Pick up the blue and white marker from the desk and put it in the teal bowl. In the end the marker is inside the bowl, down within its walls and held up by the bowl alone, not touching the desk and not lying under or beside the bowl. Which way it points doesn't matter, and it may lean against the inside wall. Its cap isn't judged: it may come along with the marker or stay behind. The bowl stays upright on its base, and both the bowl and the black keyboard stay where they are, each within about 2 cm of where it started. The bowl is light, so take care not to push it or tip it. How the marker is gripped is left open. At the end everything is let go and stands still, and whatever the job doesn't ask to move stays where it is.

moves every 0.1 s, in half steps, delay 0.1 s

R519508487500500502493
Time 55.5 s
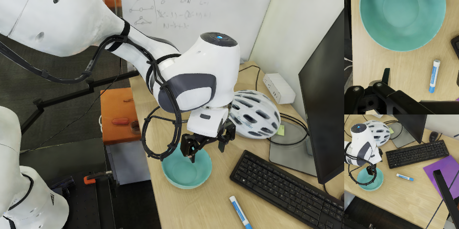C548 R536640339510599492593494537088e426524312

R537514473503500504493
R561524458504502503488
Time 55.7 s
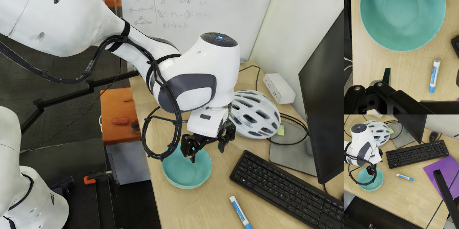C548 R536640338510599492593494537083e427524312

R578534449505502505494
R578536451505500505495
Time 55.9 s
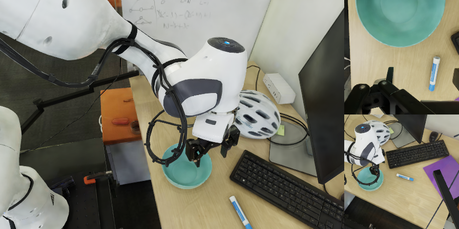C548 R540642335509599492593495537077e430525313

R581542455507500507493
R581546457507500507493
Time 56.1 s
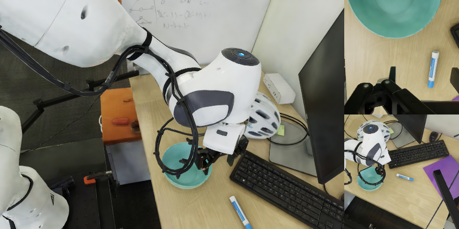C548 R545644331507599493593495536073e435526314

R578544461507500505495
R577550459505500505494
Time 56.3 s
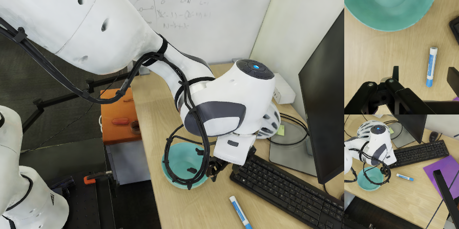C548 R548646328506600494593496536067e439527314

R577556459507500505494
R572554464507500505494
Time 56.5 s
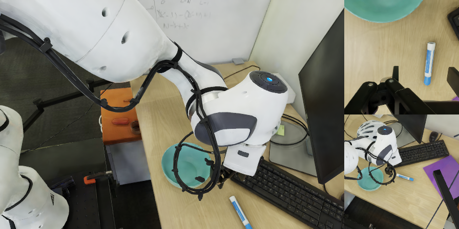C548 R554651324504600496594498535064e447529315

R568560465507500505500
R561560470505500505500
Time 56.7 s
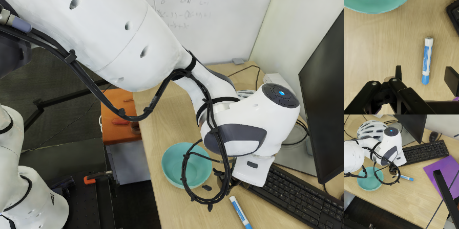C548 R557654322503600497594498535061e451531316

R553556475
R546548482
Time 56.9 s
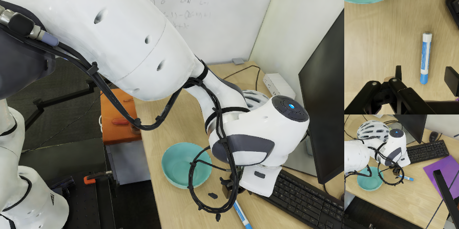C548 R561658319502600498594499534061e456534316

R535534487504498501500
R527528492
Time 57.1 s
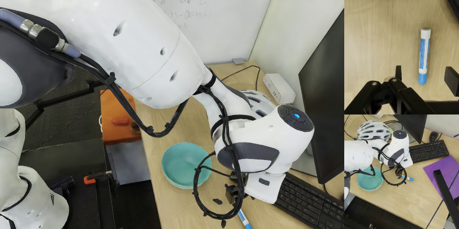C548 R564662318501600498594500534061e461536316

R523522493
R519520493
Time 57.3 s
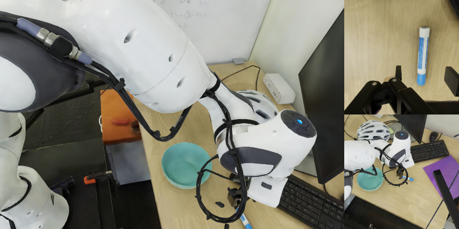C548 R566665317500600498594501534061e464538317

R518520496
R516520496
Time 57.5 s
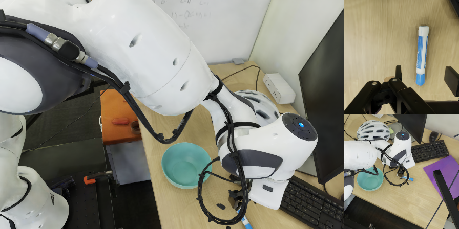C548 R567667316500600498594501535061e465539317

R514520496
R514520496
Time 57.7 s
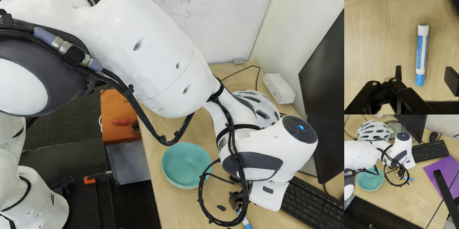C548 R567668316500600498594501535061e466540317

R512514498
R510508499
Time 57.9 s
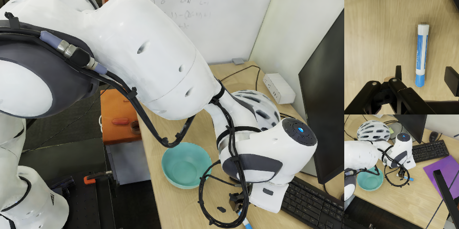C548 R568669316500600498594501535061e467541317

R510504501
R508502501
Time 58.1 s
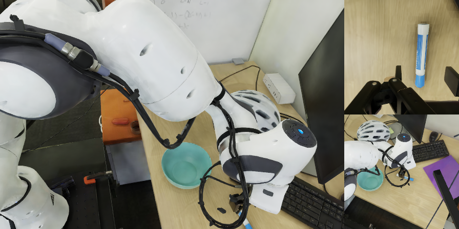C548 R568670316500600498594501535061e467541317

R506500501
hold
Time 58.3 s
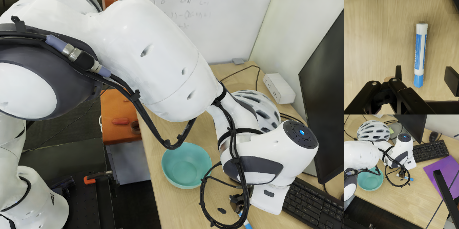C548 R569670316500600499594500535061e468541317

hold
hold
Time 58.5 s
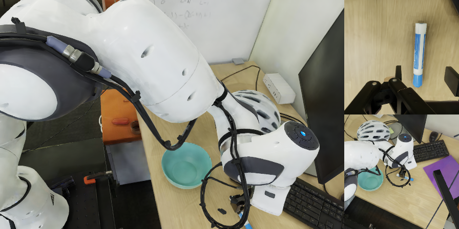C548 R569670315500600499594500535061e468541316

hold
hold
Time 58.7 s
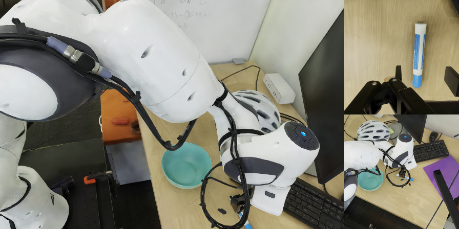C548 R569670316500600499594500535061e468541316

R502526500
R504544499
R504556499
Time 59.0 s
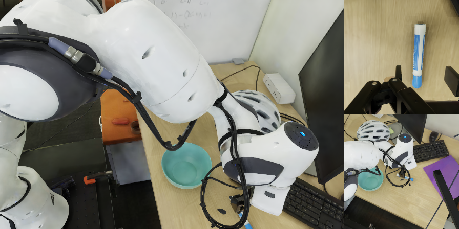C548 R569670316500600500594500535061e468542316

R502558500
R504550499
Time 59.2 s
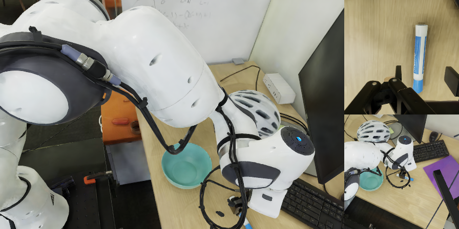C548 R569675316500600500594500535061e470544317

R504538501
R504528501
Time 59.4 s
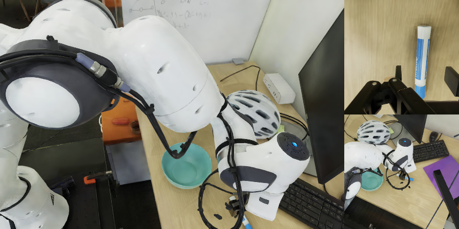C548 R569680316500600499594500535061e472545317

R504514501
R502512500
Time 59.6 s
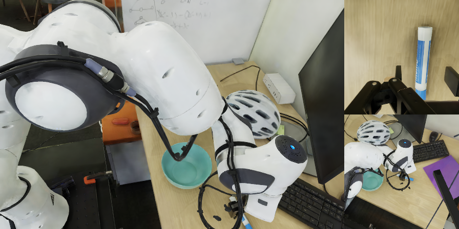C548 R569682316500600499594500535061e474547317

R502512500
R502514500
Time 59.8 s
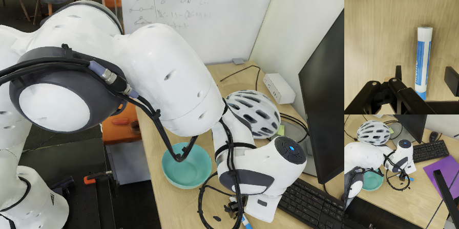C548 R570683316500600499594500535061e474547317

R500512500
R500510500
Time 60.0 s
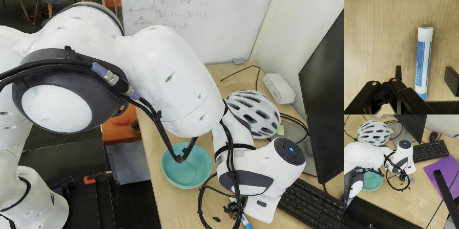C548 R570684316500600499594500535061e475548317

R500508500
R500506500
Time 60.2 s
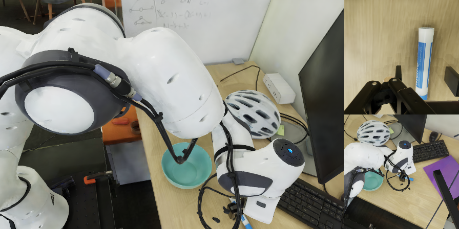C548 R570685316500600499594500535061e475548317

R502504500
R500502500502500502460
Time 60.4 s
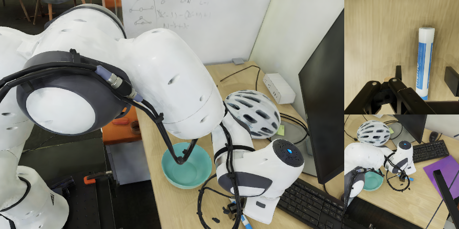C548 R570685316500600499594500535061e475548317

R500502500502500502460
R500500500500500500460
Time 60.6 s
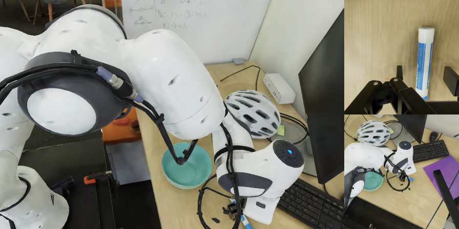C548 R570685316500600500594500535054e476549317

R498500500500500500460
R498500500500500500460
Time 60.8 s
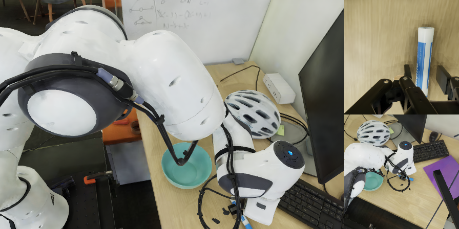C548 R570686316500600500594500535035e476549317

R498500500500500500469
R498500500500500500478
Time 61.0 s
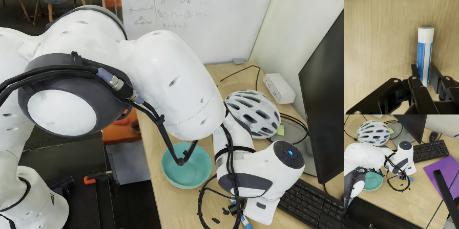C548 R570686316500600500594500535022e476549317

R498500500500500500483
R498500500500500500483
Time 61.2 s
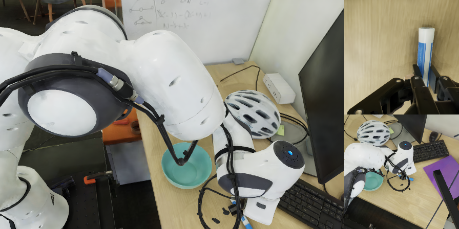C548 R570686316500600500594500535017e476549317

R498500500500500500483
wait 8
R496472503
R494444503
R478402517
R458368530
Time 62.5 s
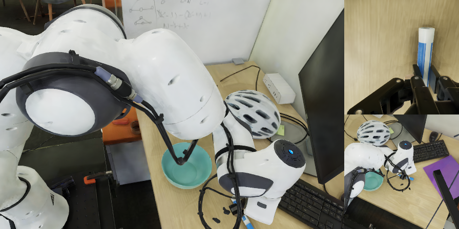C548 R571683316501600500594499535017e475548317

R422360551
R394366567
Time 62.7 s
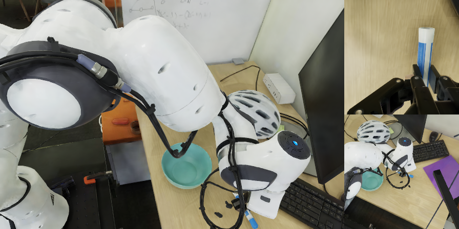C548 R570676319502600502593497536017e470544317

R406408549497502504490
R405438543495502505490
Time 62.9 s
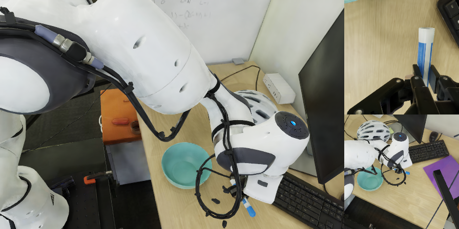C548 R565666324502600502593497536013e463538317

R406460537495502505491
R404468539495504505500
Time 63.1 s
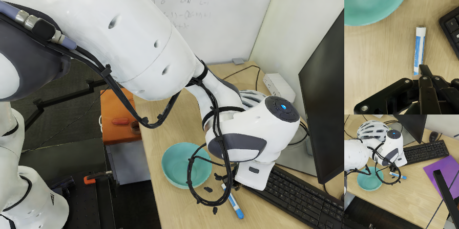C548 R561662328502600503593497536000e458535318

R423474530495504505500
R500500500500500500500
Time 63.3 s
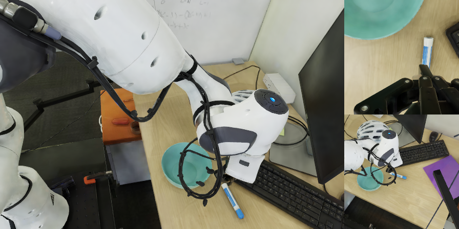C548 R554661332501600502593498536000e454533318

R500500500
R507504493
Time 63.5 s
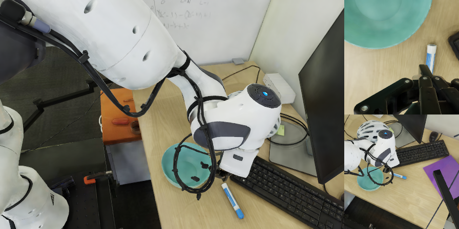C548 R552660333501600502593498537000e452532318

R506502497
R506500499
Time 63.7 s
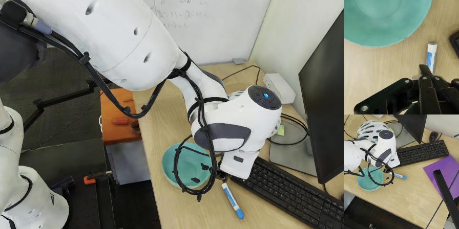C548 R552661333501600502593499537000e452532318

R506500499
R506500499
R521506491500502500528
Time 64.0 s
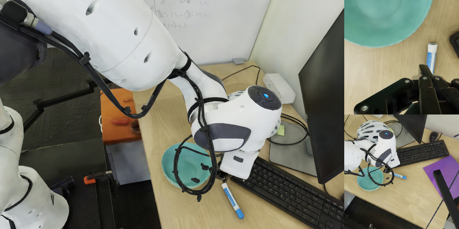C548 R552661333501600502593499537000e452532318

R536512483498502500528
R551522475498504500540
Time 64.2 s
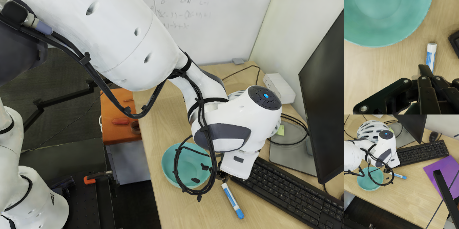C548 R553661333501600502593498536007e453532318

R557528472496504501540
R557530474496502503537
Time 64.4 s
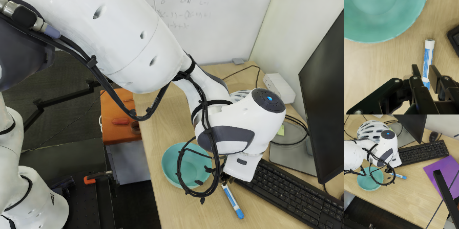C548 R555662331501600502593498535024e455533318

R552528479498502502529
R540520485498500502520
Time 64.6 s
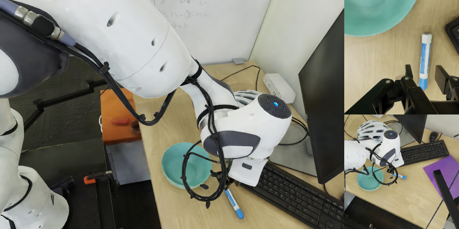C548 R558664330501600501594499535037e457535318

R531518488498500500514
R525516491498500500506
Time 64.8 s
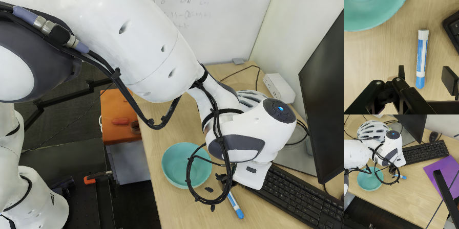C548 R561666328501600501594499535055e461537319

R521514491
R521514491
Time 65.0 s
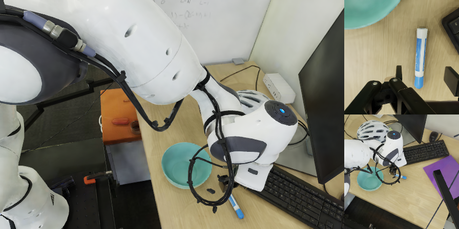C548 R562668328500600501594499535060e462538319

R521516489
R521516489
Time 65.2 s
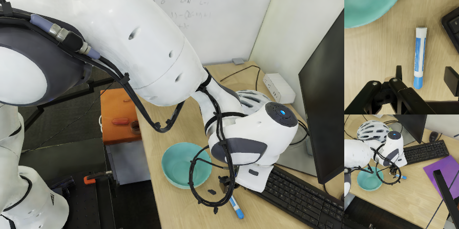C548 R563669328500600500594499535060e463538319

R517512492
R515506494
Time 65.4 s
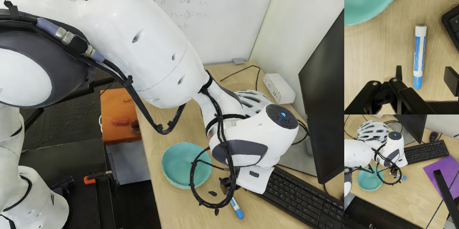C548 R563670327500600500594500535060e464539319

R514502496
R512500496
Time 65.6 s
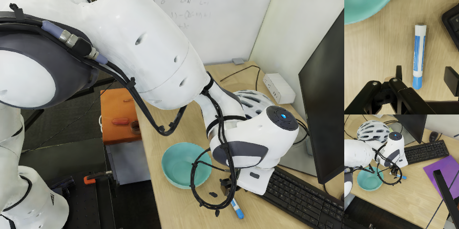C548 R564671327500600500594500535060e465539319

R510498497
R509500495
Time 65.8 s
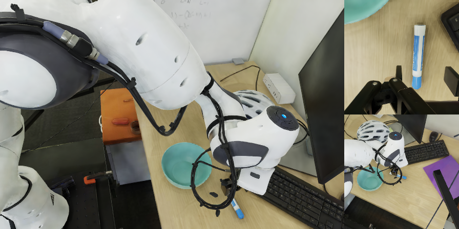C548 R564670327501600500594500535060e465540319

R507500495
R506500497
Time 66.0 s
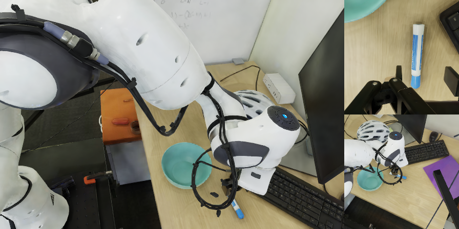C548 R565670327501600500594499535060e465540319

hold
hold
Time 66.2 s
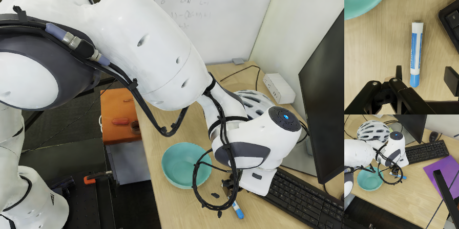C548 R565670327501600500594499535060e465540319

hold
R496500501
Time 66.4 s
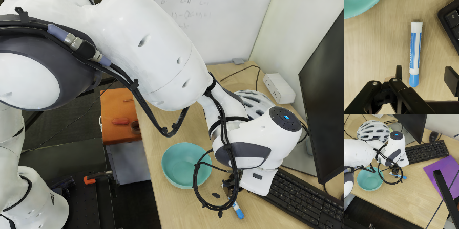C548 R566671327501600500594499535060e466540319

R496498501
R496498501
R496498501
R496498501
R496498501
R492524501
R490542501
R490556501
R492558503
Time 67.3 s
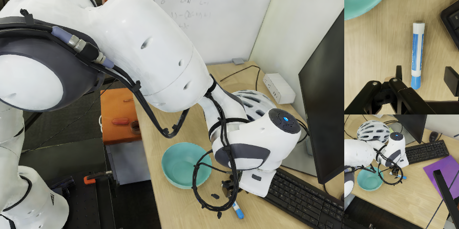C548 R565673327499600500594501535060e467541319

R499554504
R501544504
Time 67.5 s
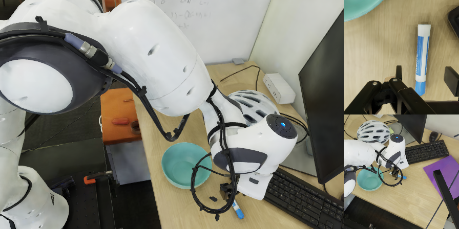C548 R564677326498600500594502535060e469543320

R503534506
R503522506
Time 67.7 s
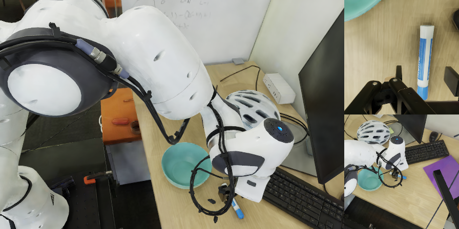C548 R563680326498600500594502535060e470544320

R505518505
R505518505
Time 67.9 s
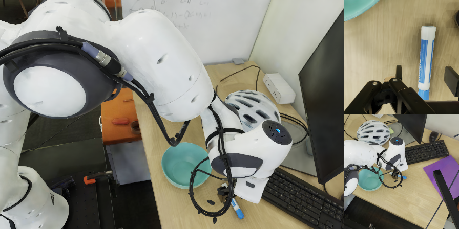C548 R563682326498600499594502535060e471545320

R504520503
R504518503
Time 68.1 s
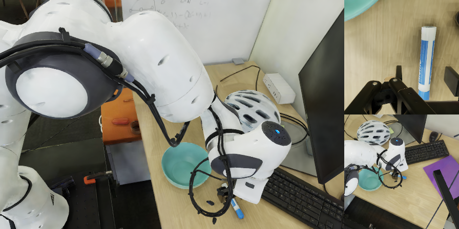C548 R563683326498600499594502535060e471545321

R504518503
R504516503
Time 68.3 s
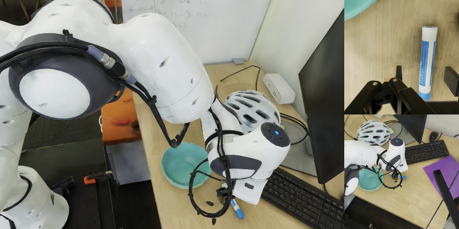C548 R563684326498600499594502535060e472545321

R505512505
R505510505
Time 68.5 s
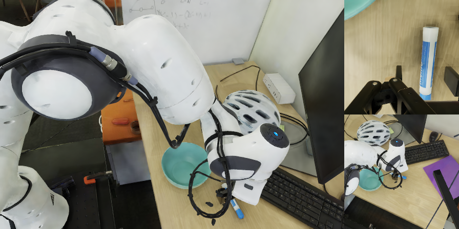C548 R563684326498600499594502535060e472546321

R505508505501500496460
R505506505501500496460
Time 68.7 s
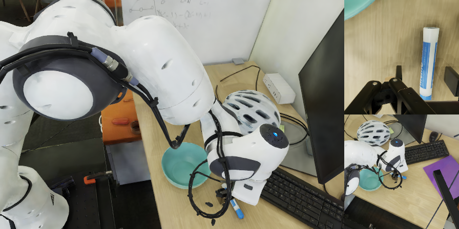C548 R563685326498600499594502535059e472546321

R506504503501500496460
R506504503501500494460
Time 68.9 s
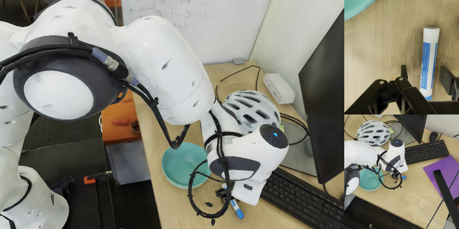C548 R563685327498600499594502535043e472546321

R504504503501500496461
R500504502501500496470
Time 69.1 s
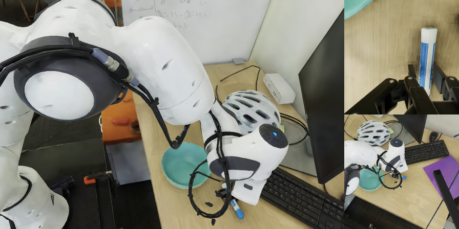C548 R564685327499600500594501535025e473546321

R498504500500502498479
R496502499500502500483
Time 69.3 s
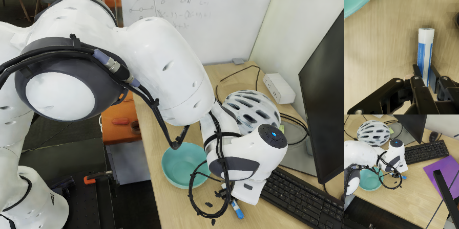C548 R565685327500600500594500535017e473546321

R494502499500502500483
R494502499500502500483
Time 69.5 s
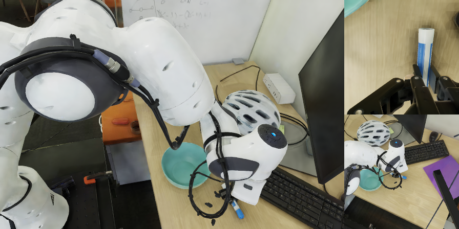C548 R565685327500600500594500535017e473546321

R494502499
R494502499
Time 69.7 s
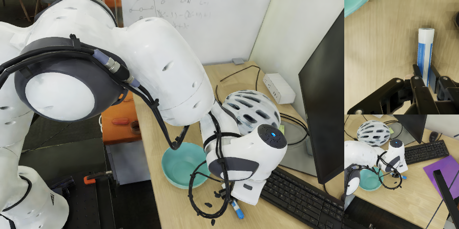C548 R565685327501600500594499535017e473546321

R494502499
R494502499
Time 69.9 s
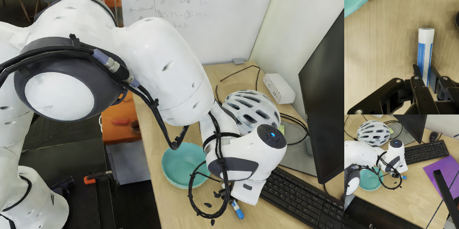C548 R565685327501600500594499535017e473546321

R494502499
R494502499
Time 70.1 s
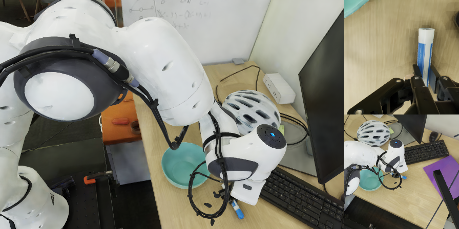C548 R565685327501600500594499534017e473546321

R494502499
R496502499
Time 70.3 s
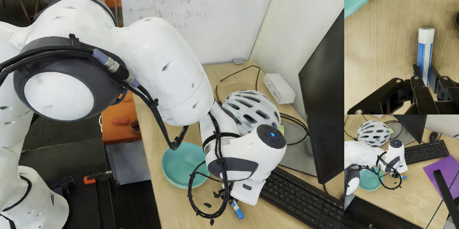C548 R565685327501600500594499534017e472546321

R496502499
R496502499
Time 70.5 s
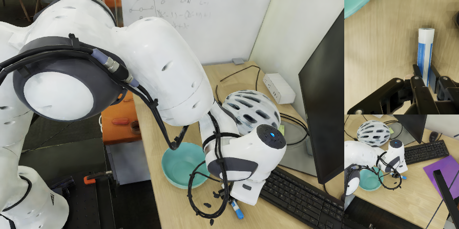C548 R564685327501600500594499534017e472546321

R496502501
hold
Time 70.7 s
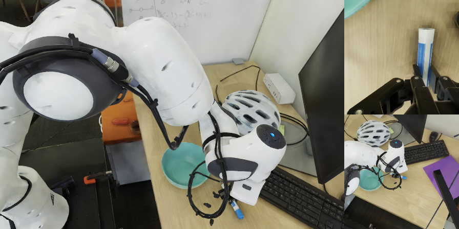C548 R564685327501600500594499534017e472546321

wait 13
R498476502
R496450503
R489408508
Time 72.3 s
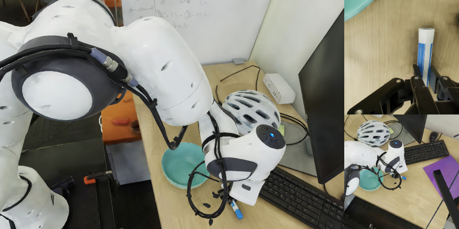C548 R564685327501600500594499533017e472545320

R482366515
R464342529
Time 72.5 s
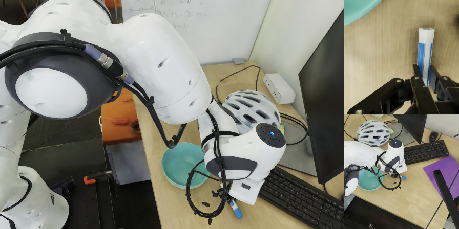C548 R563682327500600501594500533017e470544320

R445334540
R428360548
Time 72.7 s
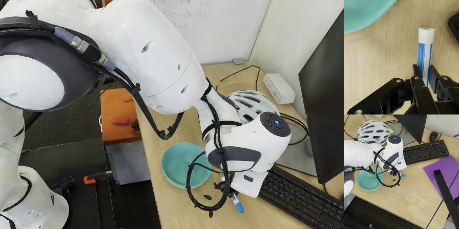C548 R561673329500600501594499533017e464539319

R418390549
R417416545
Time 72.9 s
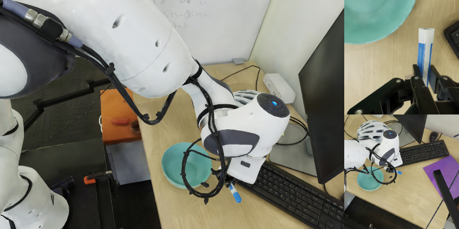C548 R556664333500600502594499533017e457534319

R417442543
R417456545
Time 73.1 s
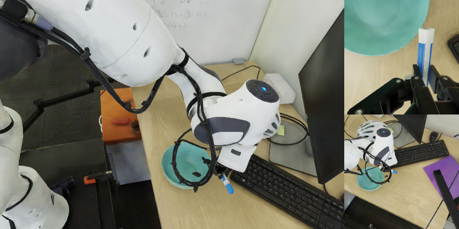C548 R550659337500600502594499533017e450531318

R419464545
R423476547
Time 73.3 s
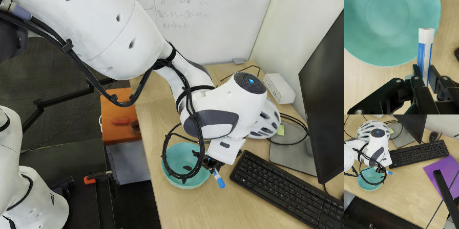C548 R543658341499600501594501533017e446529318

R435484543
R448488537497498494490
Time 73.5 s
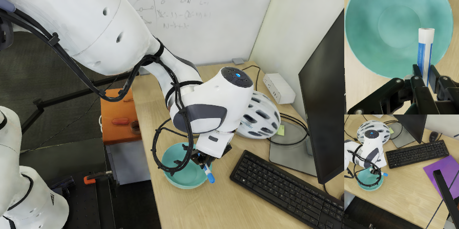C548 R536659344498600501594502533017e442528318

R464490531499498494490
R481486523499498492490
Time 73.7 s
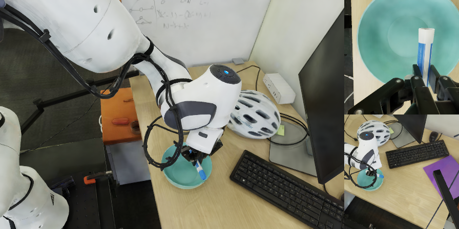C548 R531660347497600500594503533017e440527318

R492486519499498492490
R500486516499498492490
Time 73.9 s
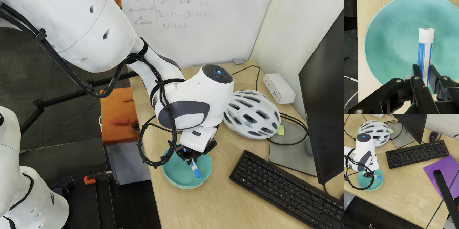C548 R528661348497600500594503534017e438527318

R504488518499498492490
R506488517499498492490
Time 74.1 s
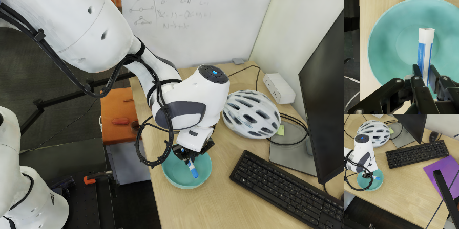C548 R526662349497600500594503534017e438527318

R506486517499498492490
R508486517499498492490
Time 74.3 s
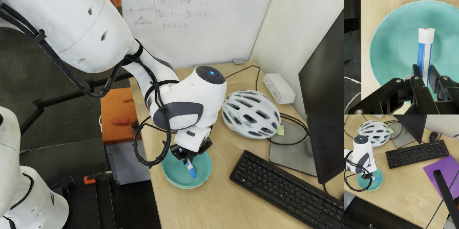C548 R525663350497600500594503534017e438527318

R510486517499498492490
R512484515499498492490
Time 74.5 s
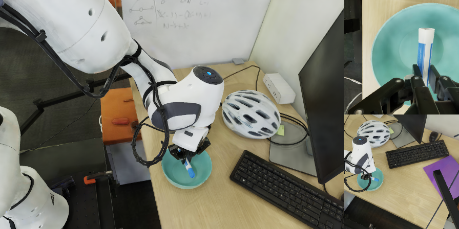C548 R524664350497600500594503534017e438527318

R516482512499498492490
R520478512501498492490
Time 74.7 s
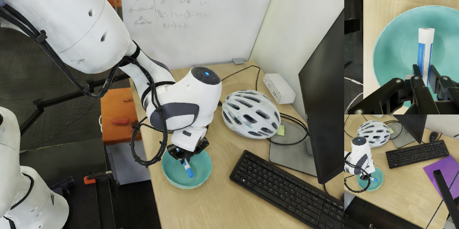C548 R523665351497600500594503534017e438527318

R522476511501498492490
R522476511501498492490
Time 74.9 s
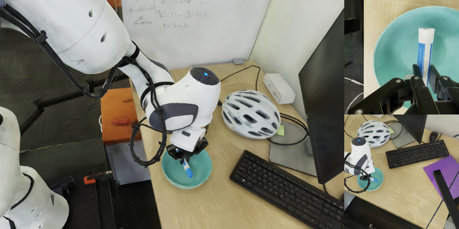C548 R523665351497600500594503534017e438527318

R522474511499498492490
R519476508
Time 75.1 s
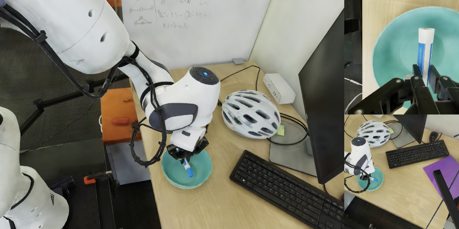C548 R523665351498600500594502534017e437527318

R515482506
R512490500
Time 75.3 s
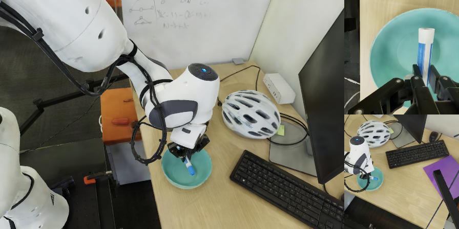C548 R524663352500600500594500534017e437526318

R508496497
R504502497
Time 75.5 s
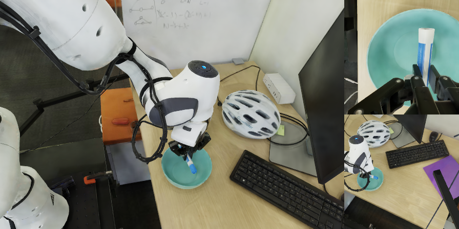C548 R525662352501600500594499534017e436526318

hold
R498504500
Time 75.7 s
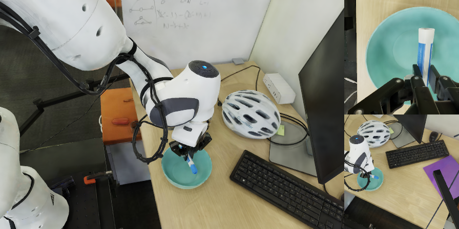C548 R526662352501600500594499534017e436526318

R498504500
R498504500
R498504498
R498504498
hold
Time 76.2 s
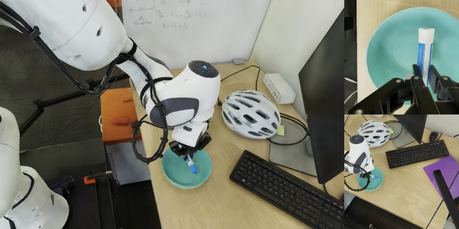C548 R526662352501600500594499534017e436526318

hold
hold
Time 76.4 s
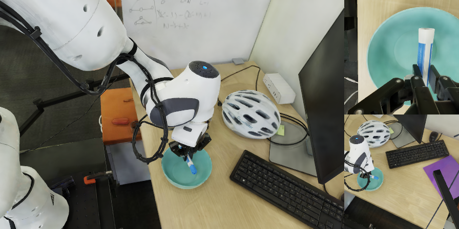C548 R525662352501600500594499534017e436526318

hold
R500528502
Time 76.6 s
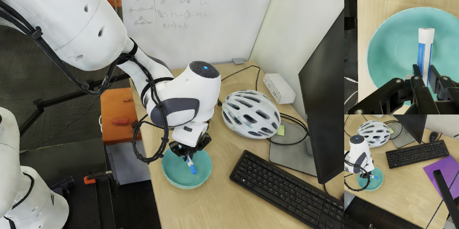C548 R525662352500600499594500534017e437526318

R498550502
R498564502
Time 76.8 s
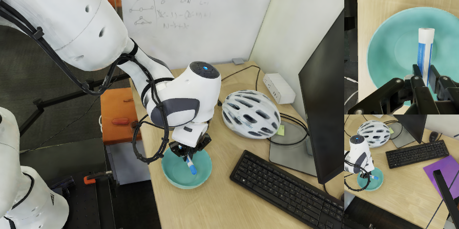C548 R525663352500600499594501534017e438527318

R503566504
R505560505
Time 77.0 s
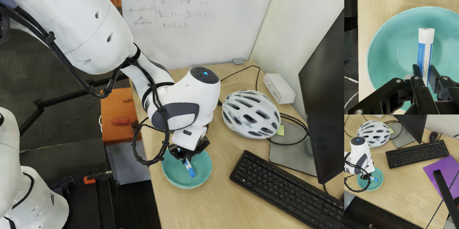C548 R525668352498600498594502534017e440527319

R505550505
R505540505503500496490
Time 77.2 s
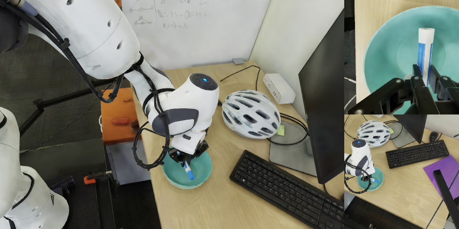C548 R524672352498600498594503534017e444529321

R505530505503500496490
R505524505503500494490
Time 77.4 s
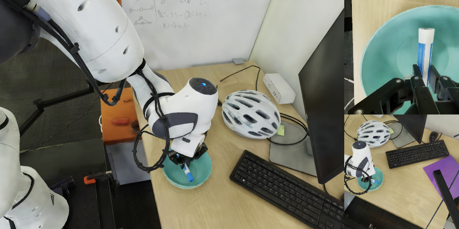C548 R524675352498600498594503534017e446530322

R507520505503500494490
R507520505503500494490
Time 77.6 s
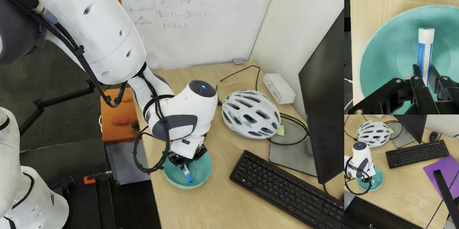C548 R524677352498600498594503534017e447530322

R505522505503500494490
R505518505503500496490
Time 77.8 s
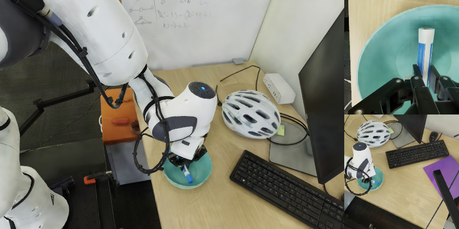C548 R524678352498600498594503534017e448530323

R505514505503500496490
R505508505503500494490
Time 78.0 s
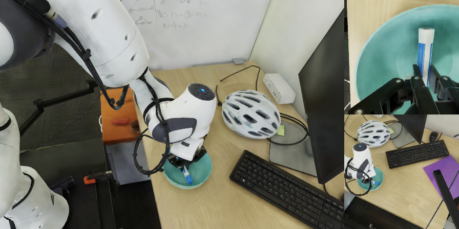C548 R524679352498600498594503534017e449531323

R507504505503500494490
R507502505503500494490
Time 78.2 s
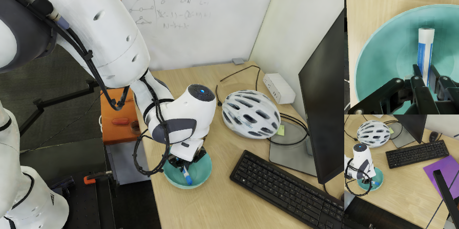C548 R524680352498600498594503534017e449531323

R507502505503500494490
R503502504
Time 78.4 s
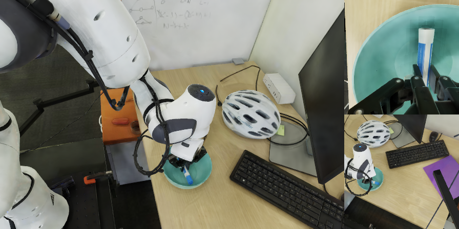C548 R525680352499600499594502534017e449531323

hold
R494502501
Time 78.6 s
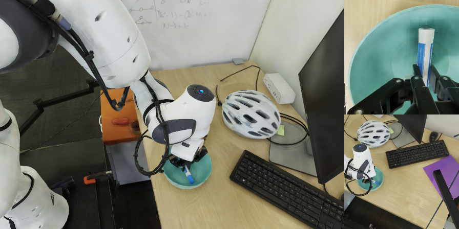C548 R526680352500600499594500534017e450531323

R494500499
R496498501
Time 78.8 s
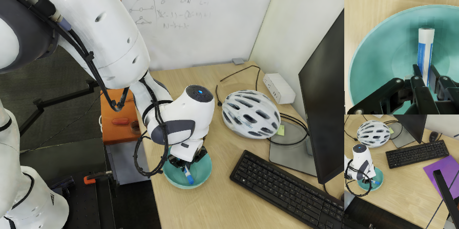C548 R525680352500600499594500534017e450531323

hold
R498496500
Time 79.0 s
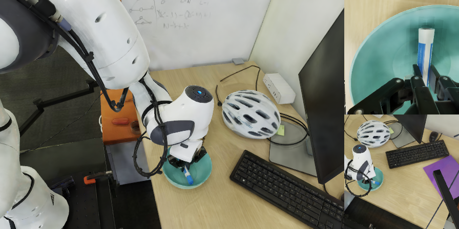C548 R525680352500600499594500534017e450531323

R498496500
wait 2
R498496500500500500533
R498496500500500500533
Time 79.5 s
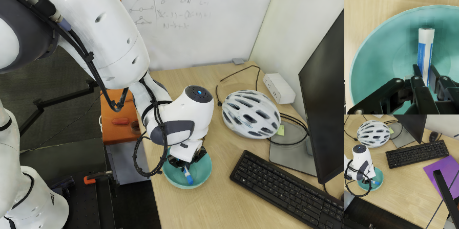C548 R525680352500600499594500534017e450531323

R498492500500500500533
R498490500500500500525
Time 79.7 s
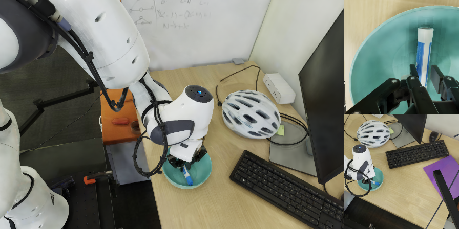C548 R525680352501600499594500534029e449531323

R498460498500500502521
R498432498500500502512
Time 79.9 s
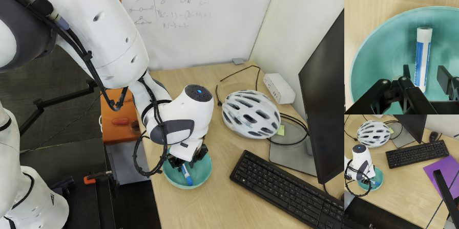C548 R526679353501600500594499534046e449531323

R494390497500500502537
R492356497501500504533
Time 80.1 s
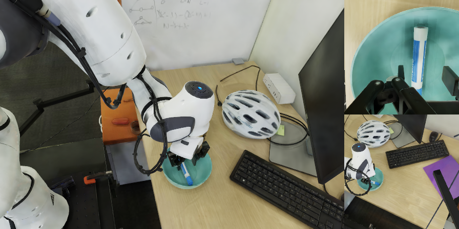C548 R526677353502600500594498534055e447530322

R492348497501500504531
R492354497501500504522
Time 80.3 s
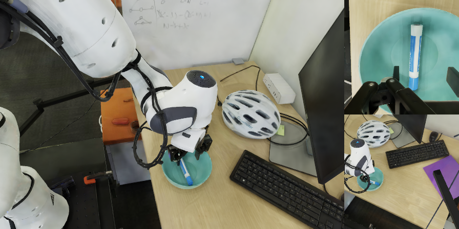C548 R526666353502600500594498534070e439527319

R492402497499500504513
R492448497499500506505
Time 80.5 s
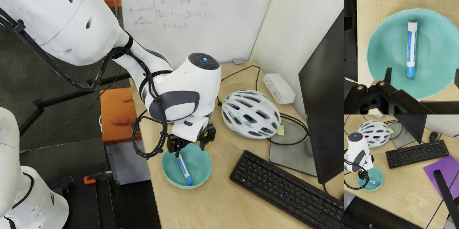C548 R526655352503600500594497534085e432525316

R492484499499500506500
R496502499499500508500
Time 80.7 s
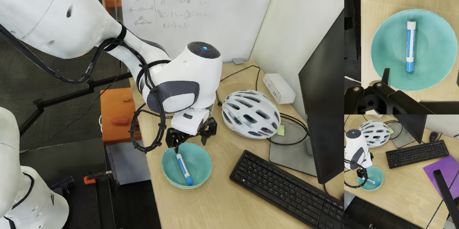C548 R526650352503600501594497534088e428524314

R496506499499500508500
R498506500499500508500
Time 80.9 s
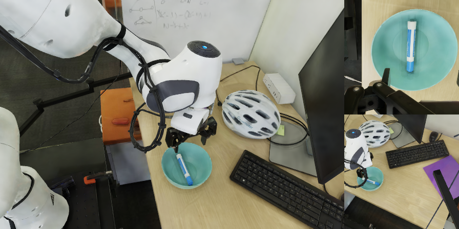C548 R525650352503600500594497534088e428524314

R500504502
R504502503
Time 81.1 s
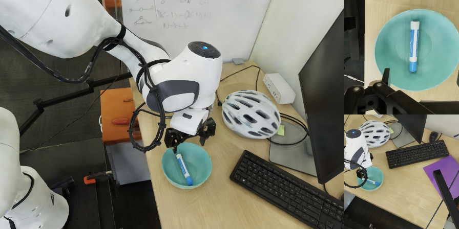C548 R524650352501600500594499534088e428524314

R506500503
R506500503
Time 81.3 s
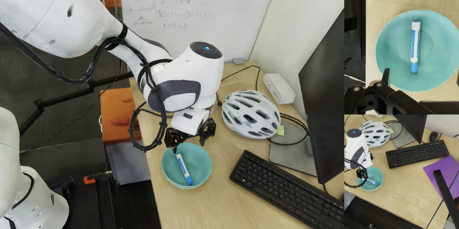C548 R524650352500600500594500533088e428524314

R504500501
hold
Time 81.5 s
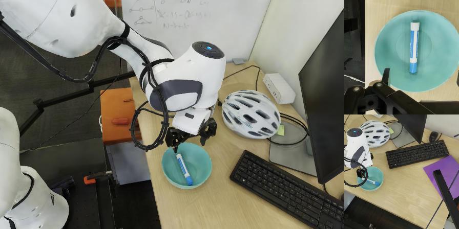C548 R525650352500600500594500533088e429525315

hold
hold
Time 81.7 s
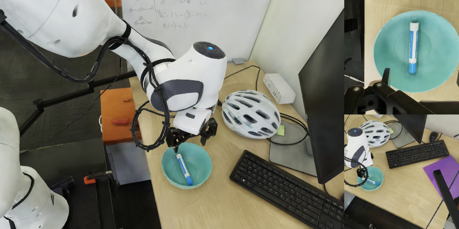C548 R525651353500600500594500534088e430525315

hold
hold
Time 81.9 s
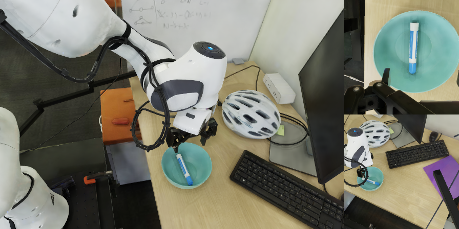C548 R525651353500600500594500534088e430525315

hold
hold
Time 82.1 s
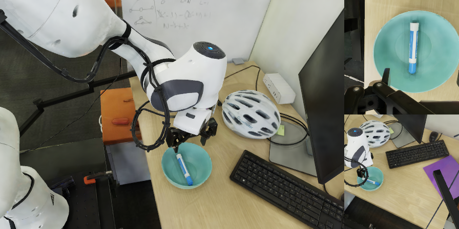C548 R525651353500600500594500534088e430525315

hold
hold
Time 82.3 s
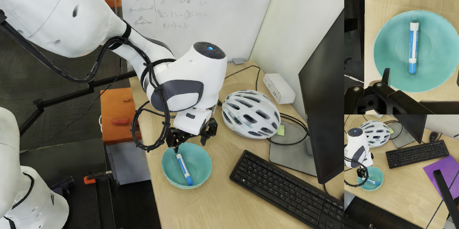C548 R525651352500600500594500534088e430525315

hold
hold
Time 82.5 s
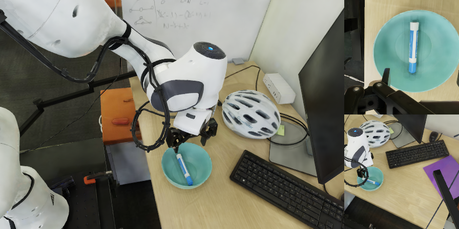C548 R525651352500600500594500534088e430525315

hold
hold
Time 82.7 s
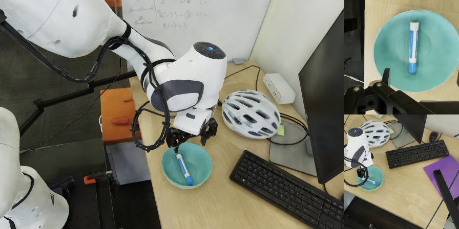C548 R525651352500600500594500534088e430525315

hold
hold
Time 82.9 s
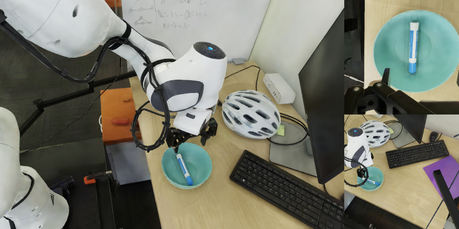C548 R525651352500600500594500534088e430525315

done
